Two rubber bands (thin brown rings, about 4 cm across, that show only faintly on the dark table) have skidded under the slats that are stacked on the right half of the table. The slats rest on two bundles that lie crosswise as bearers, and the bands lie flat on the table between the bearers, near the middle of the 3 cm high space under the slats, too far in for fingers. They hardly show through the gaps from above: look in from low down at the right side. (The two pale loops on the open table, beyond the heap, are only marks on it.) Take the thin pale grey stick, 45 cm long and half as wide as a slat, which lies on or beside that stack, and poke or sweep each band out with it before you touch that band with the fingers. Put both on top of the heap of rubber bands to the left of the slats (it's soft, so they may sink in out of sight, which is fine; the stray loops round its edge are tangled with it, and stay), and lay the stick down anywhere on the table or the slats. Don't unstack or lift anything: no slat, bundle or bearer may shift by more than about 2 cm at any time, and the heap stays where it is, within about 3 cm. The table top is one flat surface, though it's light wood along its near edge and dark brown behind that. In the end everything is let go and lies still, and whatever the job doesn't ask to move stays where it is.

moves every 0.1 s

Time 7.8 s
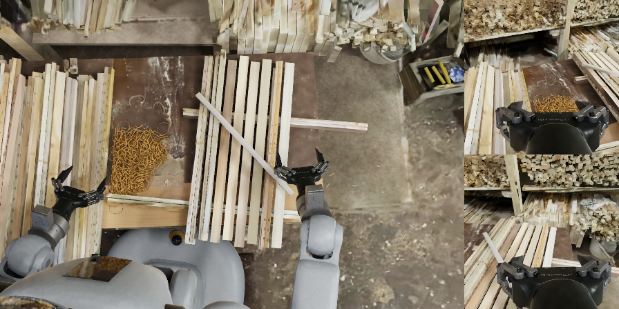C580 R544809310492558581599499510103e536745163 L399810295525559576595498470102e350729159

R498507491494496497460
R497514481487492494460
R495516477483488492460
R494518475481486492473
R495518478480485491485e548472523
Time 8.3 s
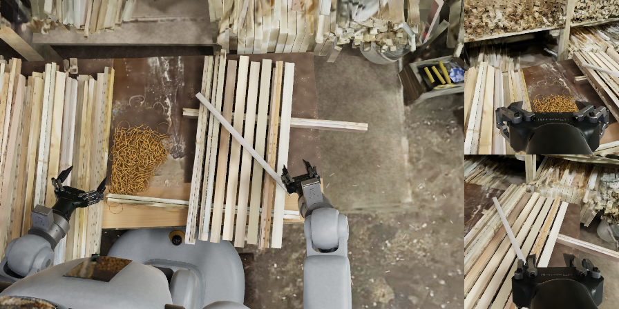C580 R542817299488579560596493529051e549736168 L399810295525559576595498470102e350729159

R496517480480486491493e551469533
R497516483480486491500
R499517484480485490500
R509519480479484487500
R509520479476484488500e535422611
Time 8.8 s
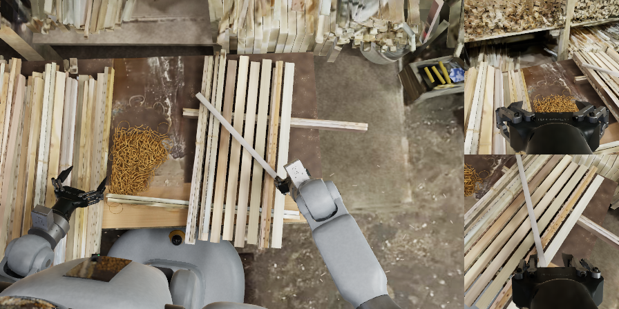C580 R535824294486594532586495552047e576712196 L399810295525559576595498470102e350729159

R516520478474484486500e520420626
R529520476471483482500e504411645
R543519476473485480500e496417633
R558517479476487478500e490422621
R573508485481490478500e490428594
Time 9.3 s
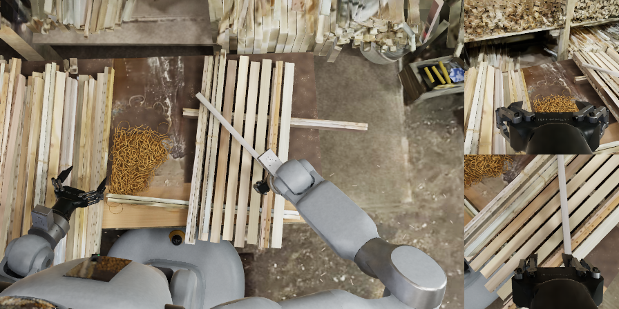C580 R522833288484598509576506565047e578703225 L399810295525559576595498470102e350729159

R578500492487494479500e492439566
R567494500493497484500e494456538
R536494504499499492500e497480513
R506500499
hold
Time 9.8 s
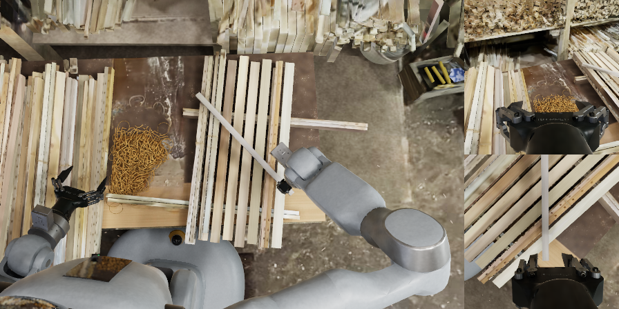C580 R541832287500600500574500568047e576689241 L399810295525559576595498470102e350729159

hold
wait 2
R499515500
R499530501
R500536499
R501534500e485515525
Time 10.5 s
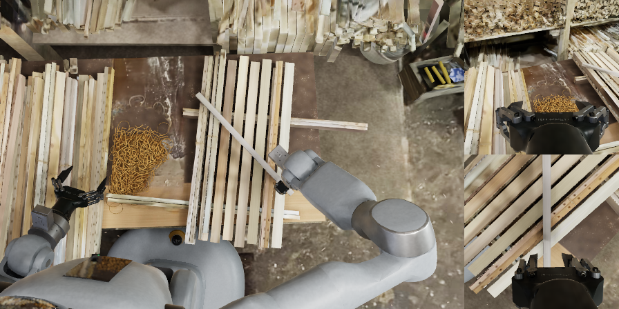C580 R540843288499600501574500568047e573694245 L399810295525559576595498470102e350729159

R501525501e486508523
R504517499
R504509500
R502504498
hold
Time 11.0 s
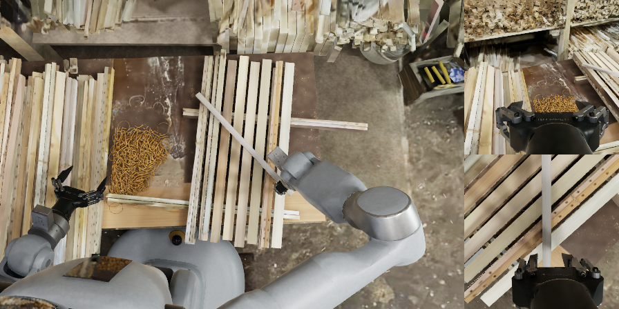C580 R540849288500600501573500568047e570697251 L399810295525559576595498470102e350729159

hold
hold
R500500499500500500460 L500500500500500500488
R500500500500500500460 L500500500500500500488
R500500500500500500465 L500500500500500500492
R500500500500500500485
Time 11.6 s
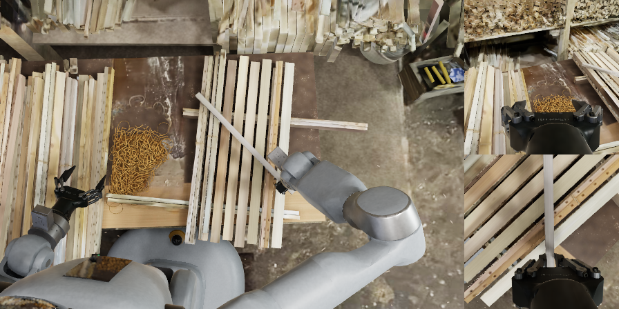C580 R540849288500600501573500568017e570696250 L399810295525559576595498470091e349729159

R500500500500500500485
R500500500500500500485
hold
R503484495500502500490
R507469490
R519471474500506500490 L516506503498506503500
R526481459500510500490e520477460 L532512505496512505500e484519528
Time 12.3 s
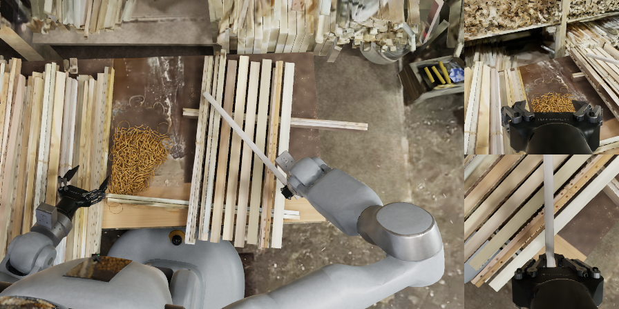C580 R544841283500600501576499565017e575691243 L401812295526561575595499467091e349731161

R532492447499511500490e518482457 L546514509496517506500e482528541
R530496451500511500490 L550517509495519508500
R531500453500511500490 L554518510494520508500
R530503454500511500490 L553518510494520508500
R529506456500511500490 L552518511495520508500
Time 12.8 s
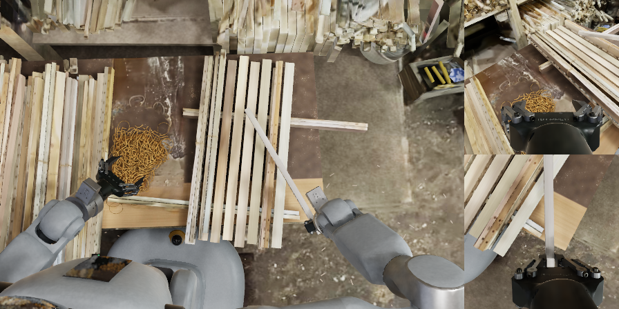C580 R560840258500600500588500548017e582685221 L427820300540573556578506437091e344748186

R528509456500511500490 L552519510495520508500
R529512457499511500490 L552520509494520508500e453478681
R528515458499511500490 L545528508493523514500e483465685
R527521462499511500490 L541534511493524516500e520459667
R526526461499511500490 L540534516495524517500e546456644
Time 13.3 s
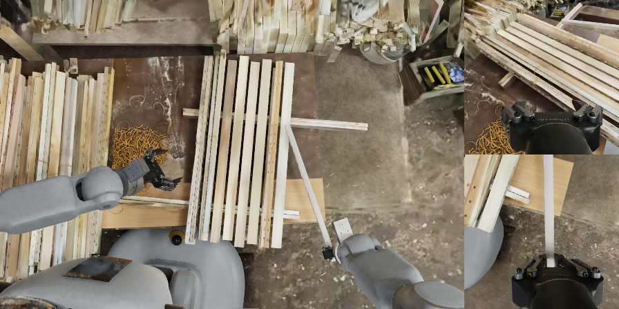C580 R575848236499600501596501527017e583687212 L459829301548583529548503412091e339743256

R518536471499507499490 L542530521496524515500e565457618
R510543478498505499490 L545525523497522512500e575462587
R501537491 L540522520497518510500
R499528497e493526513 L538521516496517509500
R498514501e497514503 L528516515497512507500e559479526
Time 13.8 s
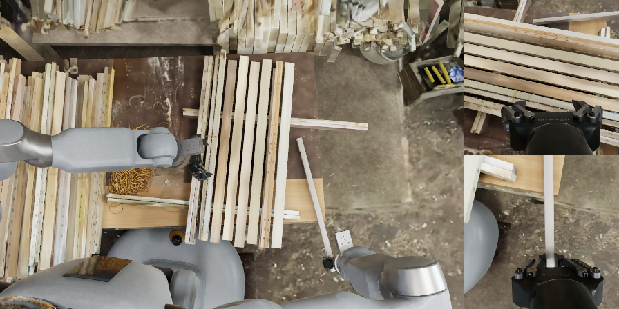C580 R577865229500600499598500521017e580699223 L484839307539592504512500401091e373728293

R499504501 L518511516499507506500e546479519
R501500502 L505508510500503504500
R500500503 L500503505
R500500503 L497502502
R500500503
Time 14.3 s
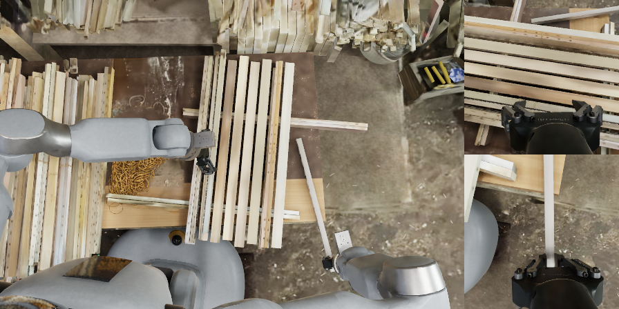C580 R577865229500600499598500521017e580700223 L487842310536593502507500400091e383724297

hold
hold
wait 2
R509500505500493500490
R519500509500487500490
R527500518501484499490
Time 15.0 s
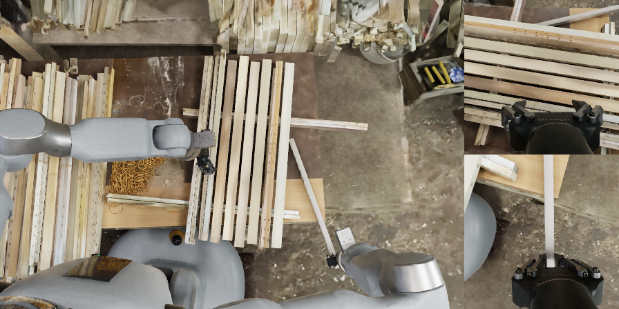C580 R581865232500600499594500534017e579701225 L487842310536593502508500400091e383724297

R530500523501481499490
R528499530500480500490
R527499534500480500490
R523499541501480499490e493507516
R520499544500480499490e492509516
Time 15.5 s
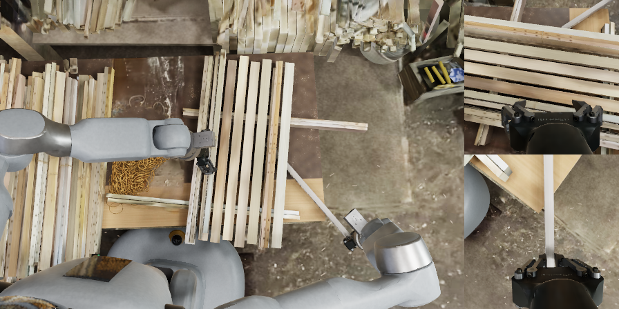C580 R593865249500600500575500566017e576703234 L487842310536593502508500400091e383724297

R514499550500480500490
R511500553501480500490
R507499549501483500490
R505499541500486499490
R503499530500490499490
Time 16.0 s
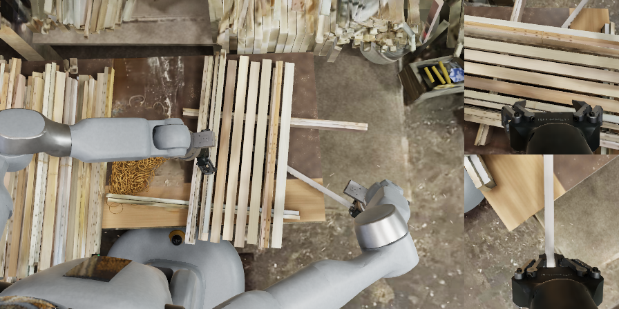C580 R596865272499600501551500586017e570709245 L487842310536593502508500400091e383724297

R501499522500492499490
R503499509499496500490
R501500502e501503497
R502500498e503501494
R501500497
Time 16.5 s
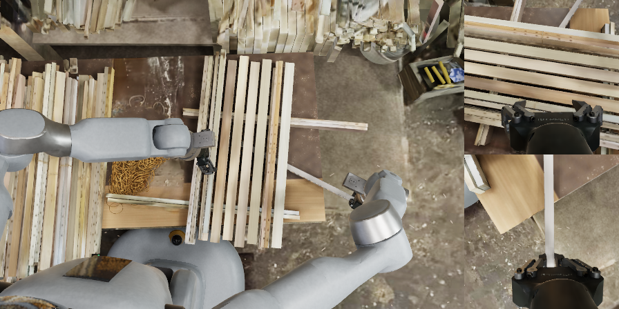C580 R596865277499600500547500588017e568711246 L487842310536593502508500400091e383724297

R501500497
R501500497
R501500497
R501500498
hold
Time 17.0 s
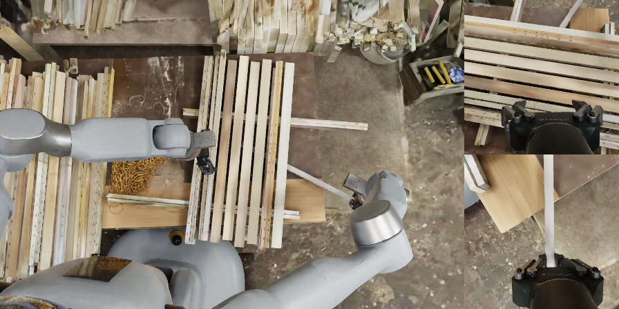C580 R597865276499600500547500588017e568710246 L487842310536593502508500400091e383724297

hold
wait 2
R500496500500500498509
R499492499499500496500
R497490501498500497500
R496490502498500497500
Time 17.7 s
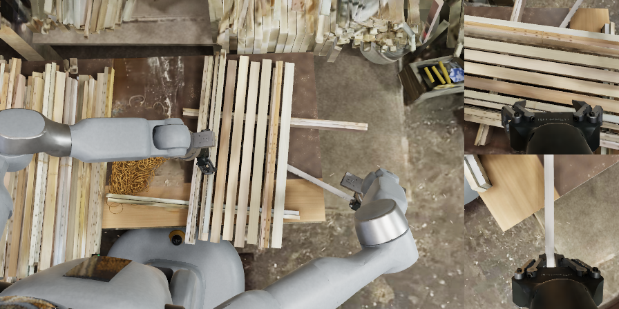C580 R597862276504600497547500588017e569707247 L487842310536593502508500400091e383724297

R494494508499498498500
R490498513500496500500
R484500521500494500500
R479500527500493500500
R476500530501493500500
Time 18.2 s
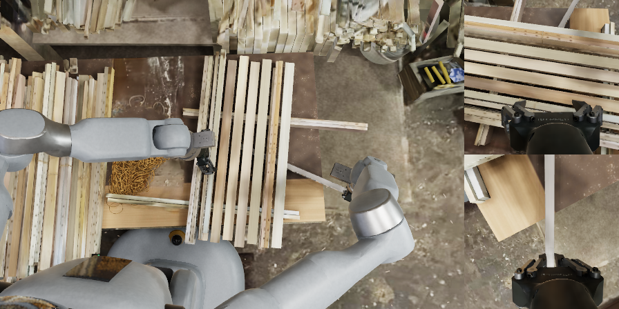C580 R590861284506600497540500592017e567706252 L487842310536593502508500400091e383724297

R477500529500493500500
R476500528500493500500
R476499529501493500500e491503511
R477500526500493500500e492504509
R475502524500495501500
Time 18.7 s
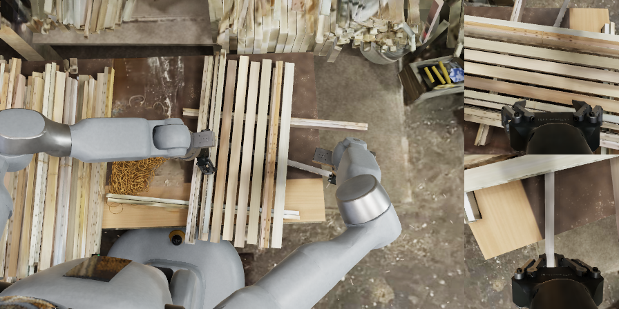C580 R579861297506600498529500596017e562707258 L487842310536593502508500400091e383724297

R475503523501495501500
R479502521501495500500
R480501520500495500500
R478501520500495501500
R478501520501496501500
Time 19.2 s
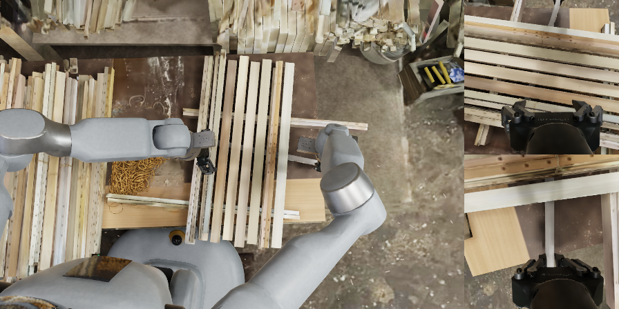C580 R569862307506600499521500598017e556710264 L487842310536593502508500400091e383724297

R479501518500496500500
R478502517500496500500
R477502518501496501500
R482501513500497500500
R487501510500497500500
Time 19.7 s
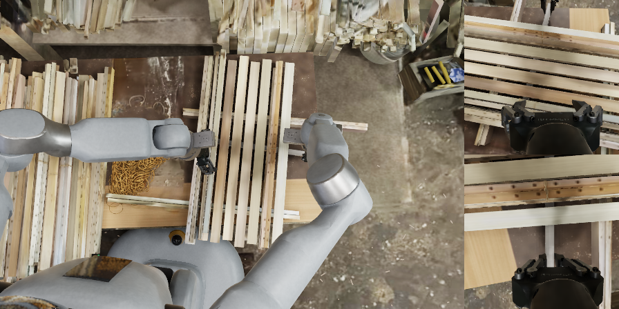C580 R559863314506600499515500599017e550711268 L487842310536593502508500400091e383724297

R492500506
R497500502
R498500501
R498500501
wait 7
R500500500500500500490
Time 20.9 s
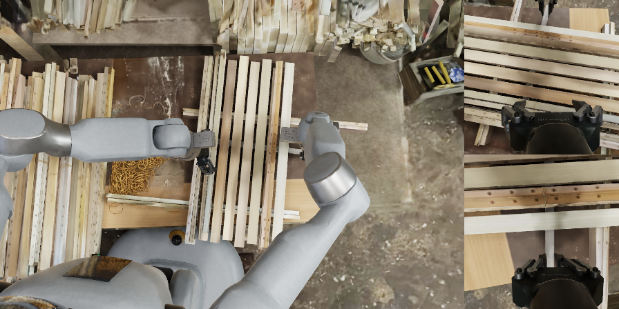C580 R558863315506600500514500599017e549712269 L487842310536593502508500400091e383724297

hold
hold
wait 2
R500501500500500502490
R501502500500500503490
R515502489500502501490
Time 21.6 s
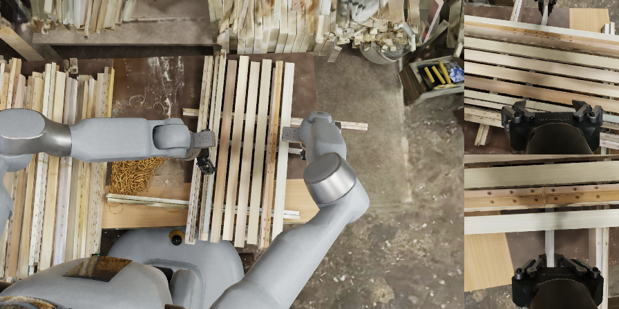C580 R558863315503600500514500599016e550712268 L487842310536593502508500400091e383724297

R527501477
R540501466500503500490
R544501461500504501490
R546502459500504501490
R547503458499504500490
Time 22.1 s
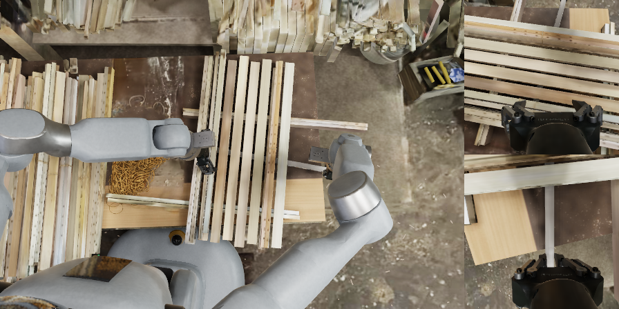C580 R576864301502600500519499598016e559710260 L487842310536593502508500400091e383724297

R546502459499504500490e520503471
R547501460500504500490e519504469
R545501461500505500490
R545501462500504500490
R539501468
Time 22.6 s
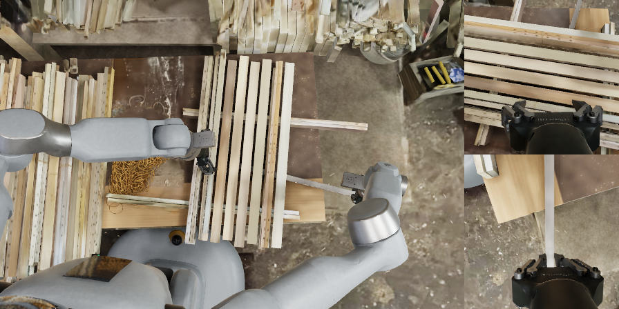C580 R599865279501600499525500597016e567712247 L487842310536593502508500400091e383724297

R537500470501503499490
R526500479
R519499484
R509500494
R505500498
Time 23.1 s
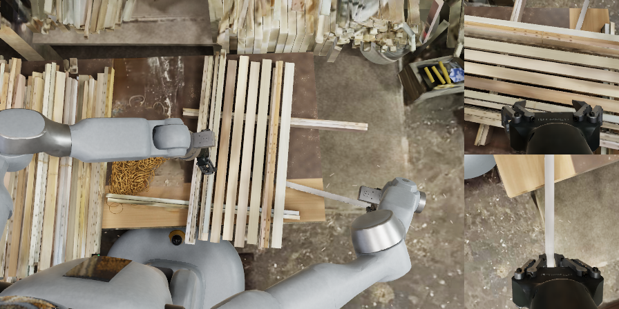C580 R609865271503600500527500596016e569714242 L487842310536593502508500400091e383724297

hold
hold
hold
hold
hold
hold
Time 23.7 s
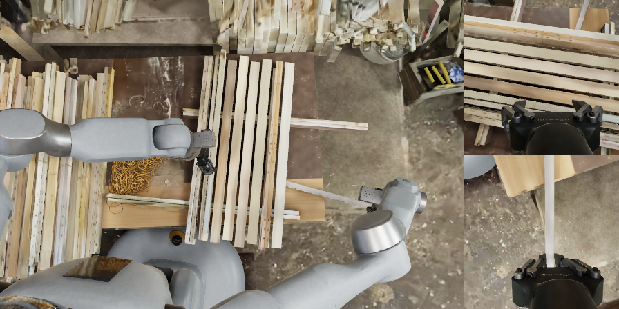C580 R609865271502600500527499596016e569714242 L487842310536593502508500400091e384723297

R499496499499501499509
R499492497499501497500
R499489498499500496500
R498489497498500496500 Le507486508
R492494502 Le508483509
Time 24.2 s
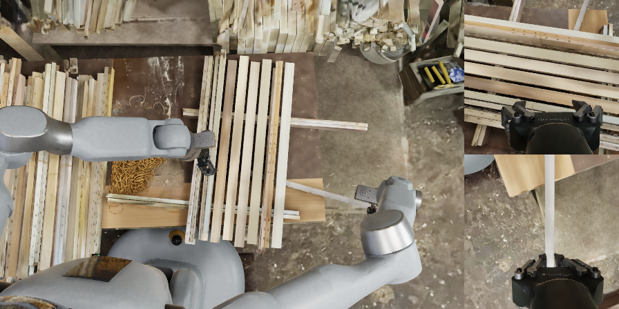C580 R609861271508600498528500596017e571708242 L487842309536593502508499400091e385721298

R486498505500498500500 L498500503
R478500508500497500500
R473500510500497500500
R469500512500496500500 Le509484508
R468500512499497500500 Le511482509
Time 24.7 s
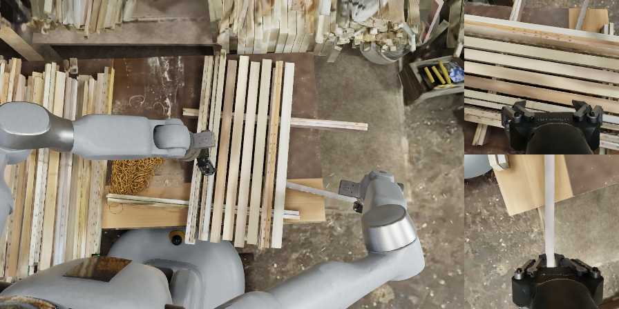C580 R597861276509600498524499597017e571705244 L487842310536593502508499400091e386718300

R468500512499497501500 L500499502
R468499511500497501500e500498501
R469499509500497500500e501499499
R467500509
R469501508499498501500 L490495505500501500500e501481508
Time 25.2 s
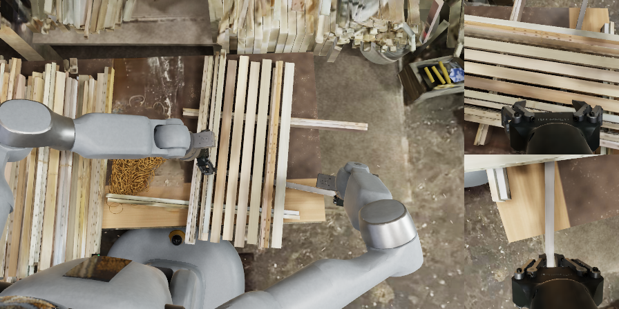C580 R582861281509600498520500598017e570704246 L486842310536593502507499400091e387716301

R470501510500497501500 L479491510500503501500e494475510
R472501509 L466493517501503502500
R474501508500498500500 L462497516500502501500
R475501508 L459502516500502502500
R475501508500498501500 L460503518
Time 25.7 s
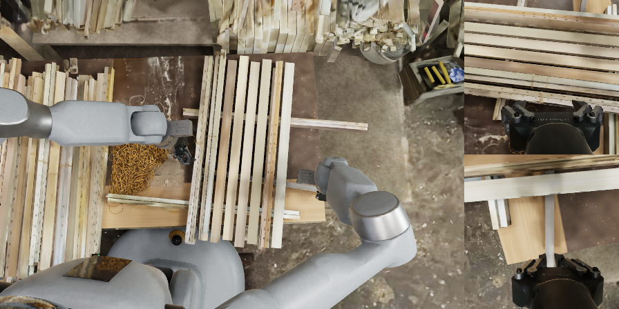C580 R569862284509600498516500599017e568705250 L469840318534594501503500400091e379707304

R476501507 L461506517500502501500
R477500508e498505501 L460510517500502501500
R476500508501499501500e498505501 L465515516500502502500
R475502505 L469519515
R481502502500499500500 L482518510500501501500
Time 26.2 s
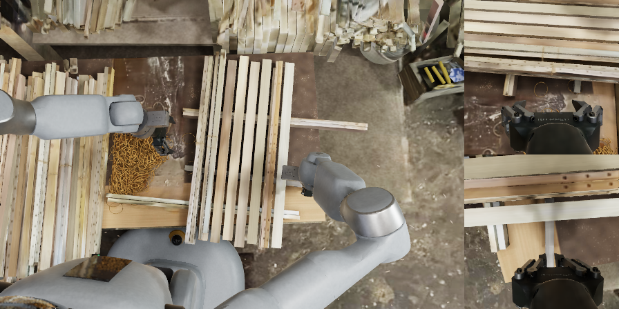C580 R558862288508600499515499599017e566706252 L452846324532595499499500400091e372706304

R484501502 L488518505
R492500501 L497509502
R497500500 L498504501
hold
hold
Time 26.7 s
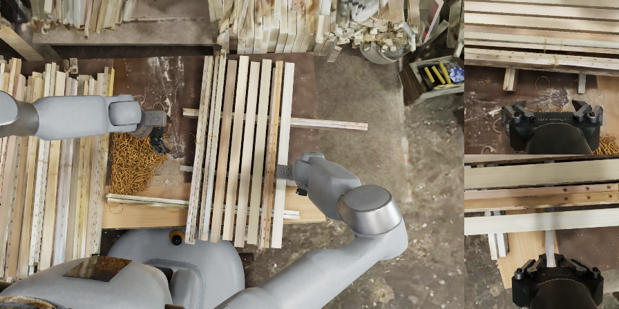C580 R555862288508600500514499599017e566707253 L451850325531595499499500400091e374708303

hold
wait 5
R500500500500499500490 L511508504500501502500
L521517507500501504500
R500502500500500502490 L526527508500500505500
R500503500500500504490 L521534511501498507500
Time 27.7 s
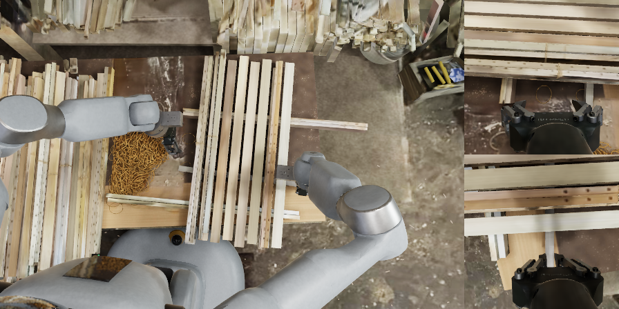C580 R555863288505600500514499599016e566707252 L460858327526597498497499400091e387715301

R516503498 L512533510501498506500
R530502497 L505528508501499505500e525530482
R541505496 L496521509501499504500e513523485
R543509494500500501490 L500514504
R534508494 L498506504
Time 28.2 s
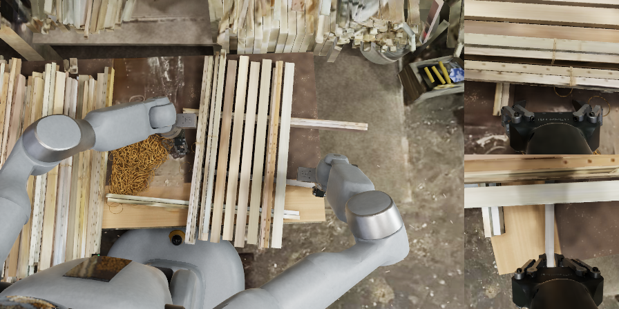C580 R567865288502600500513499599016e567709250 L463869328520598499498499400091e399726295

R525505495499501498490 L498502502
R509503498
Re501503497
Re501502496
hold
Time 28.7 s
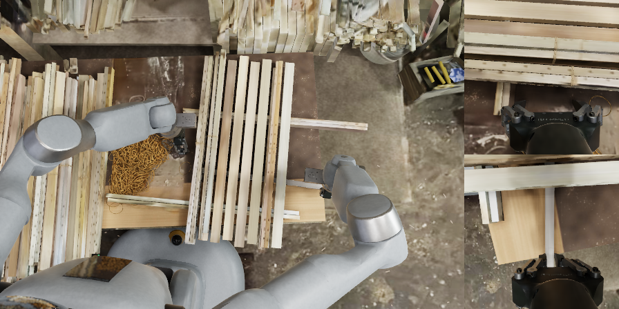C580 R573866287503600500514500599016e567710249 L462869329520598499499499400091e398726295

hold
hold
R500498500 L498489500500500499500
R500496500500500501490 L497477499500500497500
R503495503500502501490 L492467497500500495500
R506496507500504500490 L488464490499500493500
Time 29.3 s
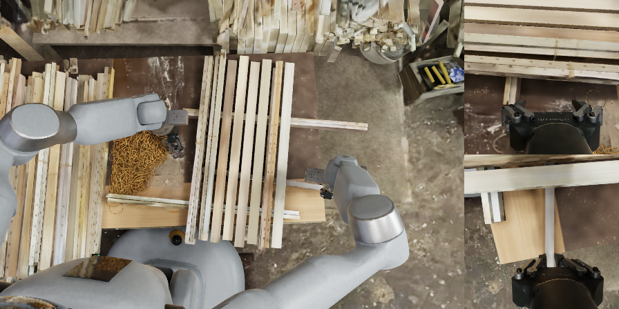C580 R573866286503600499516501599016e567710248 L458860330524597500499501400091e388719299

R506496510501505499490 L484469487499501494500e451480508
R505496510501505499490 L485473486499501495500e457484503
R503497508500504500490 L490481487499501496500
R504497507500503499490 L492487492499501497500
R502498505 L497493496
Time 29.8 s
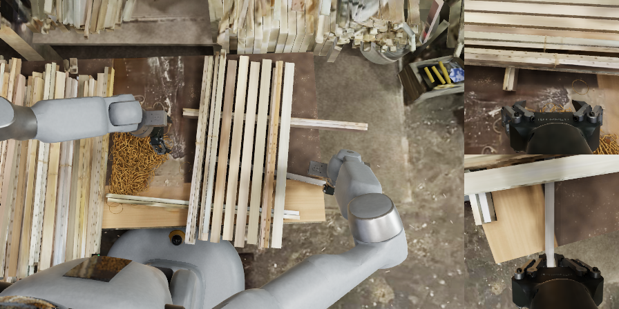C580 R576865289504600499523500597016e567710249 L451850326531595499499500400091e370712301

R500499503 L500497499
R499499503 L502499499
R499499503 L502499499
R500499503 L502499499
R500499503 L502499499
R500499502
hold
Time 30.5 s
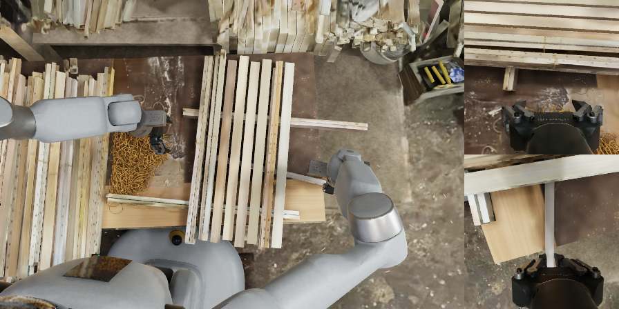C580 R576864290504600499523500597016e567710249 L450850326531595499498499400091e370712301

hold
hold
hold
R500497500500500499509
R499493501500500497500
R500491500499500496500
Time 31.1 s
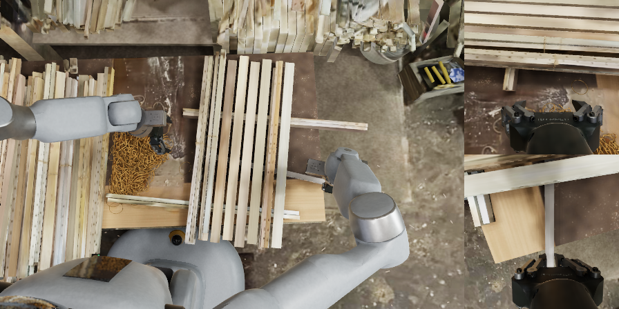C580 R575862290507600499524500597017e567709249 L450850325531595499498499400091e370711301

R499492499499500496500
R496496507499498498500
R491500516500497500500
R487501524500496500500
R485501526500496500500
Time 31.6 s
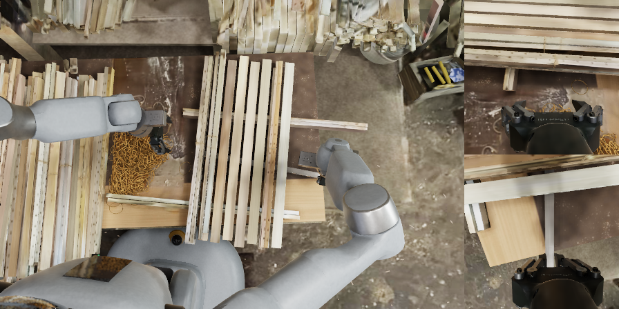C580 R571861297509600498520500598017e564709254 L450850325531595499498499400091e370711301

R485501526501496500500
R485501523501497500500
R484501519500497500500
R483502519
R483502516500498500500
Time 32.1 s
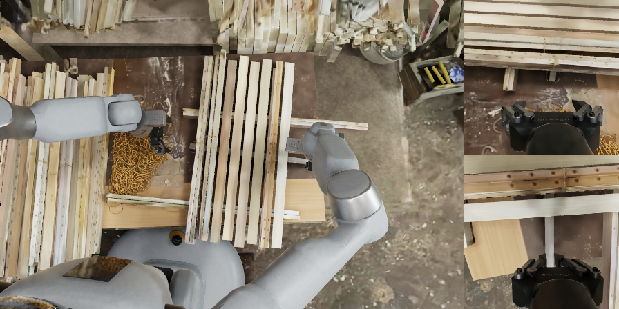C580 R562862308509600499515500599017e558711260 L450850325531595499498499400091e370711301

R483502513e493507504
R486502507e496506501
R488502504500499500500
R495501501
R498501499
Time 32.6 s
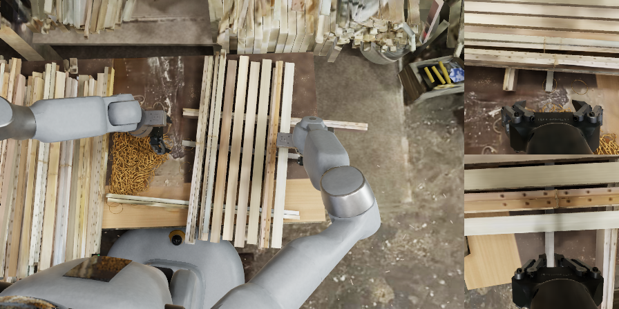C580 R557862311509600499513500599017e556713262 L450850325531595499498499400091e371712301

hold
hold
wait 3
R501501499500500500490 L514515498500500503500
L528530496500500506500
R501502499500500502490 L527539493500499507500
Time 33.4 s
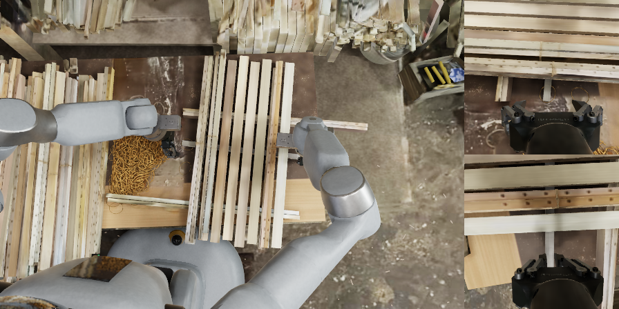C580 R557862311508600499513500599016e556713261 L459857323526597498497499400091e381717300

R501504500501500504490 L513541501501498507500
R516503499 L502533505501499506500
R529501498 L497523506501499504500
R540504497 L495511507
R542508496500501501490 L496505503
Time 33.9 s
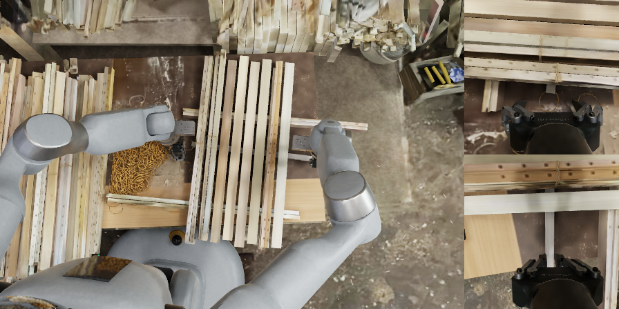C580 R567864310504600500512500599016e557716259 L461869324519598499499500400091e394726295

R532508496 L499501501
R521505500
R505502503 Le497505497
R500500502 Le497505497
R498500502
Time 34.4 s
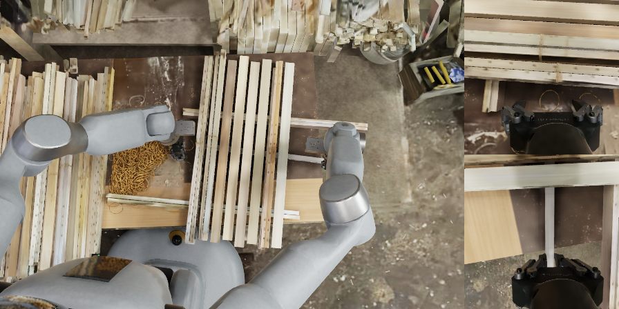C580 R575866309505600499513500599016e555719258 L461869324519598500498500400091e393727295

R498500502
R499500502
R498500501
hold
hold
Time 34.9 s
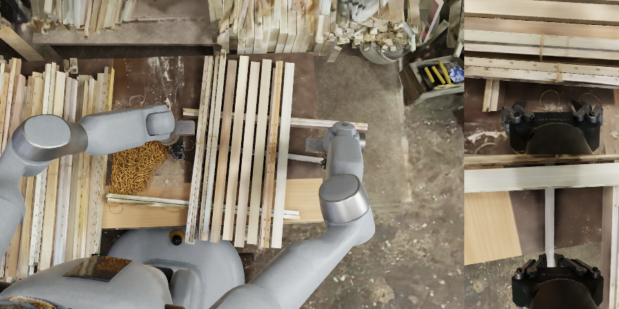C580 R575866309504600500513500599016e555719258 L461869324519598500499500400091e393727295

hold
hold
R501500501500500499531 L499500500500500500460
R501500501500500499531 L498500500500500500460
R499500501500500500524 L499500499500500500460
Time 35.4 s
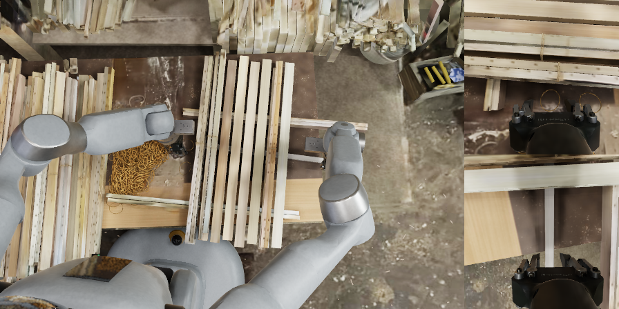C580 R575866309505600500513500599042e556718258 L461869324520598500499500400057e393727295

R500500500500500500508 L499501498500500500472
R501483499 L499503498500500500483
R501466499 L498503498500500501492
R506451496 L491486495500500501495
R505446490 L483468493500500500495
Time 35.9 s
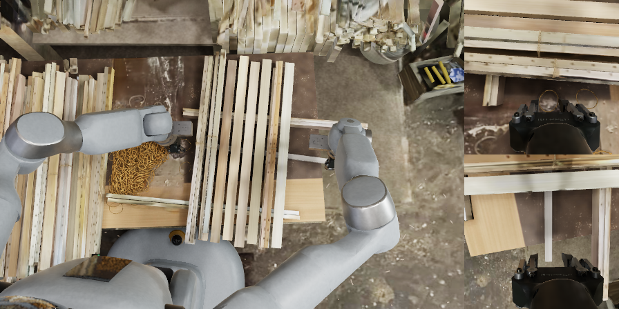C580 R576852308505600500513500599046e564707254 L457865323518598500499500400039e388724296

R507450487 L469461489
R507455486 L461465480499501498506
R506467487e519479473 L450479472
R506477490e513488477 L448488473
R501489495 L449503475
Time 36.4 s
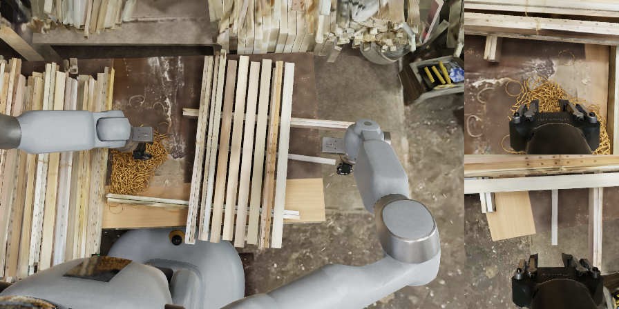C580 R580834302505600500513500599046e574693243 L431855315519598500499500400039e361713298

R500496499 L452513478
L470517486
L486518493
L499509501
L499503503
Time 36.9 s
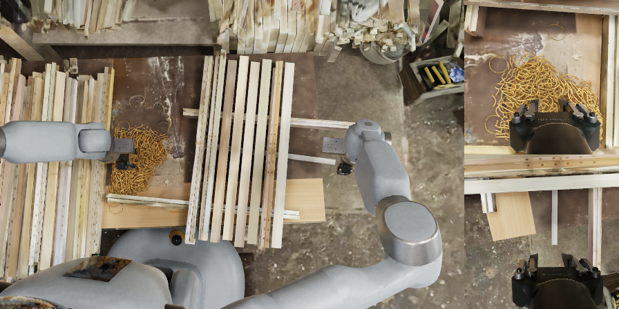C580 R580834302505600500513500599046e575692243 L420862309519598499499499400039e354714295

L501499504
L502499502
L502499502
L502499502
L502499502
L502499502
L501499502
hold
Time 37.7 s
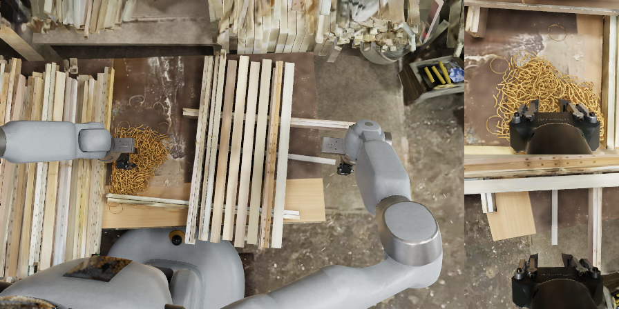C580 R580834302505600500513500599046e575692242 L420862309519598499499499400039e354714295

hold
hold
hold
L500499500500500500540
L500499500500500500540
L509488498500500500540
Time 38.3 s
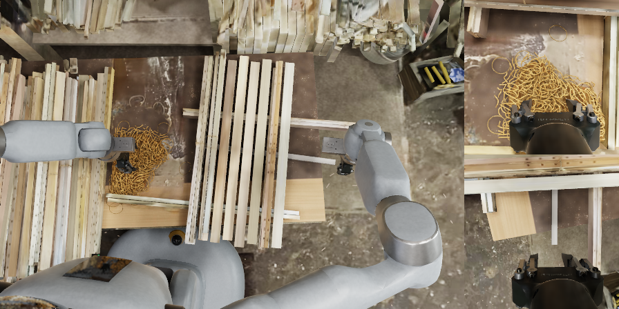C580 R580834302505600500513500599046e575692242 L420861310519598499499500400074e355714295

L519477496500500500522
L540478493500500499510e518492511
L551487489e531500512
L556498486
L552505489
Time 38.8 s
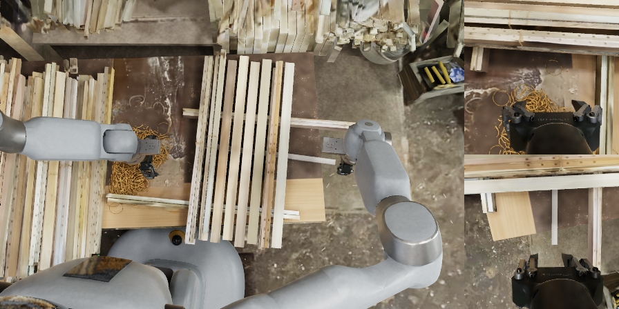C580 R580834302505600500513500599046e575692242 L443854307520598500498500400089e366714299

L547516490
L542524492e547521498
L526528495e540518496
L515528499
L502524501
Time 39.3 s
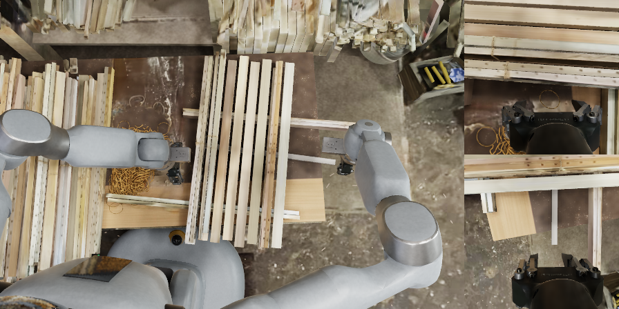C580 R580834302505600500513500599046e575692242 L459866304520598500499500400089e384723297

L500518499
L498509501
L499503498
L500501498
L500501498
L500501497
L500501497
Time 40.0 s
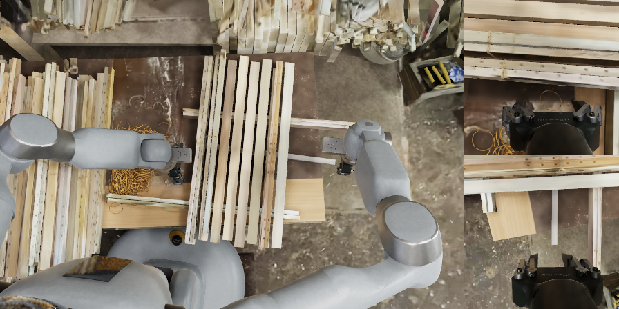C580 R580834302505600500513500599046e575692242 L459869304520598500499500400089e386725296

L500501497
hold
hold
hold
hold
L499500499500500501460
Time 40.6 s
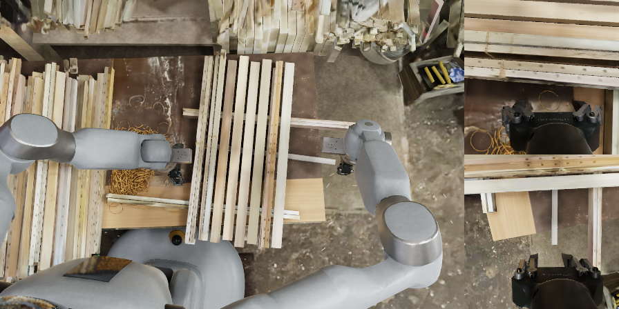C580 R580834302505600500513500599046e575692242 L459869304519598500499500400085e386726296

L499501498500500501460
L500500499500500500460
L499501499500500500477
L498501500500500500488
L498499502
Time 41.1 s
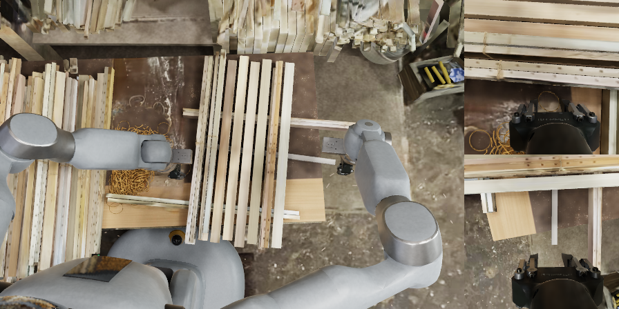C580 R580834302505600500513500599046e575692242 L459868303519598499498499400043e384724297

L491482502
L484464502e477469515
L468461501500500500506e465462515
L453467496
L439482494
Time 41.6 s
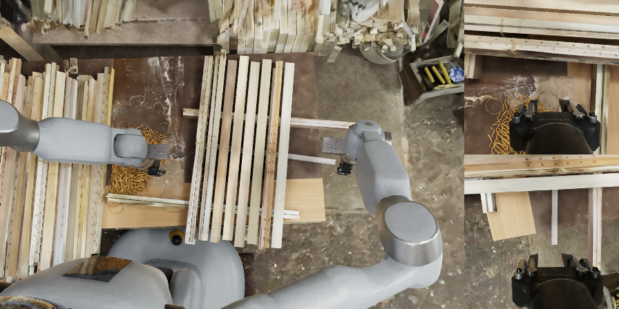C580 R580834302505600500513500599046e575692242 L442854304519598500499500400043e370712301

L441489495
L442503495
L445513496e473492493
L465518498e489500496
L482519501
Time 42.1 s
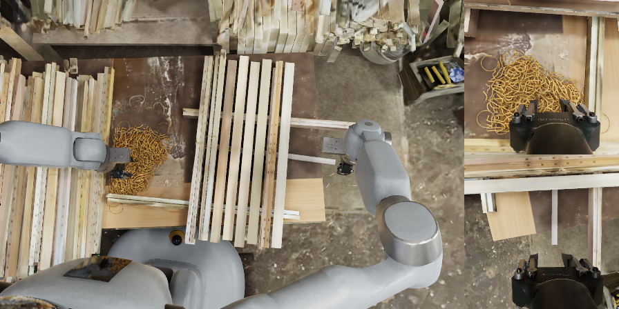C580 R580834302505600500513500599046e575692242 L418858302519598499499499400043e355707298

L496511502
L496504501
L500499503
L500499503
L500499503
L500499503
L500500502
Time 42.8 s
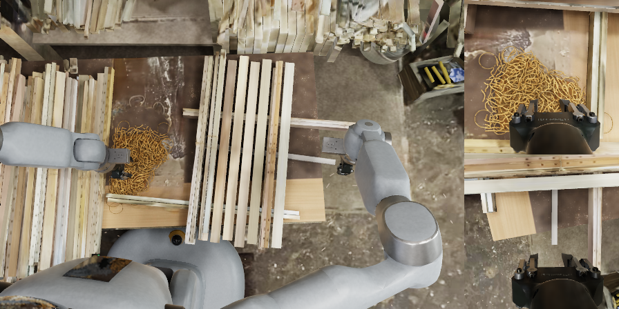C580 R580834302505600500513500599046e575692242 L417860302519598499499499400043e355708298

hold
hold
hold
hold
L500499500500500500528
L500499500500500500528
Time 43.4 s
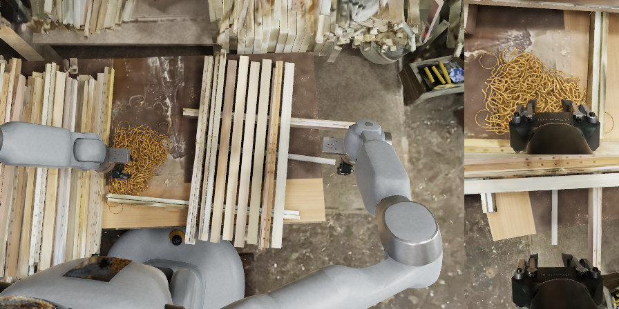C580 R580834302505600500513500599046e575692242 L417860302519598499499500400057e354707298

L499478500500500500520
L497458499500500500505
L493446497
L488444490
L487457490
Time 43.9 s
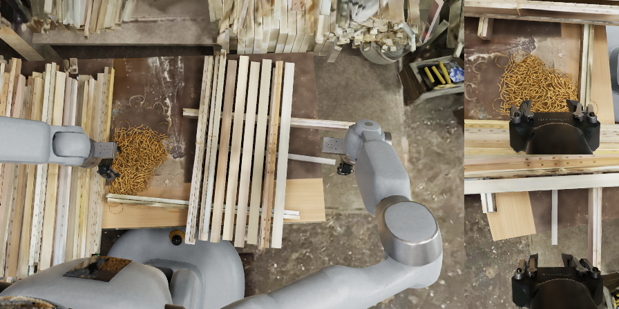C580 R580834302505600500513500599046e575692242 L412838303519598500499500400069e344692297

L491470491
L494486493e496484499
L498496496e502491502
L500500497
hold
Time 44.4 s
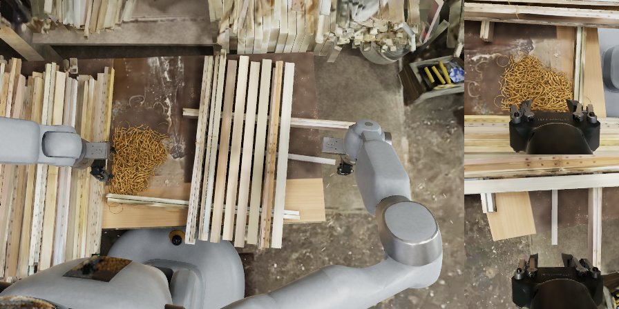C580 R580834302505600500513500599046e575692242 L410833301519598499498500400069e341686296

hold
hold
hold
hold
hold
hold
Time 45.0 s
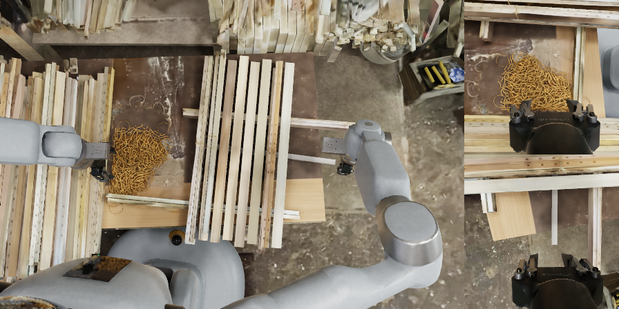C580 R580834302505600500513500599046e575692242 L410833300519598499499500400069e341686296

hold
hold
hold
hold
hold
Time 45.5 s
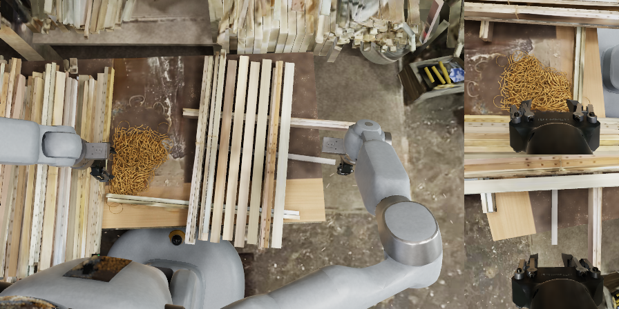C580 R580834302505600500513500599046e575692242 L410833300519598499499500400069e341686296

hold
hold
hold
hold
hold
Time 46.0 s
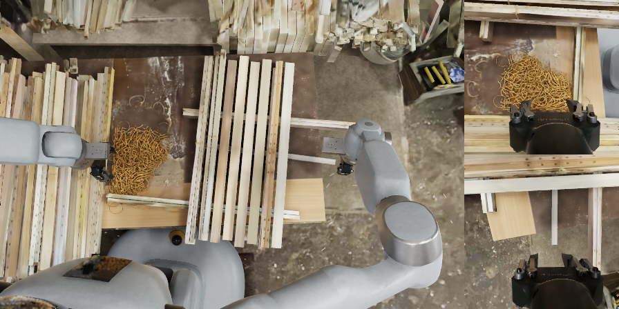C580 R580834302505600500513500599046e575692242 L410833300519598499498500400069e341686296

done
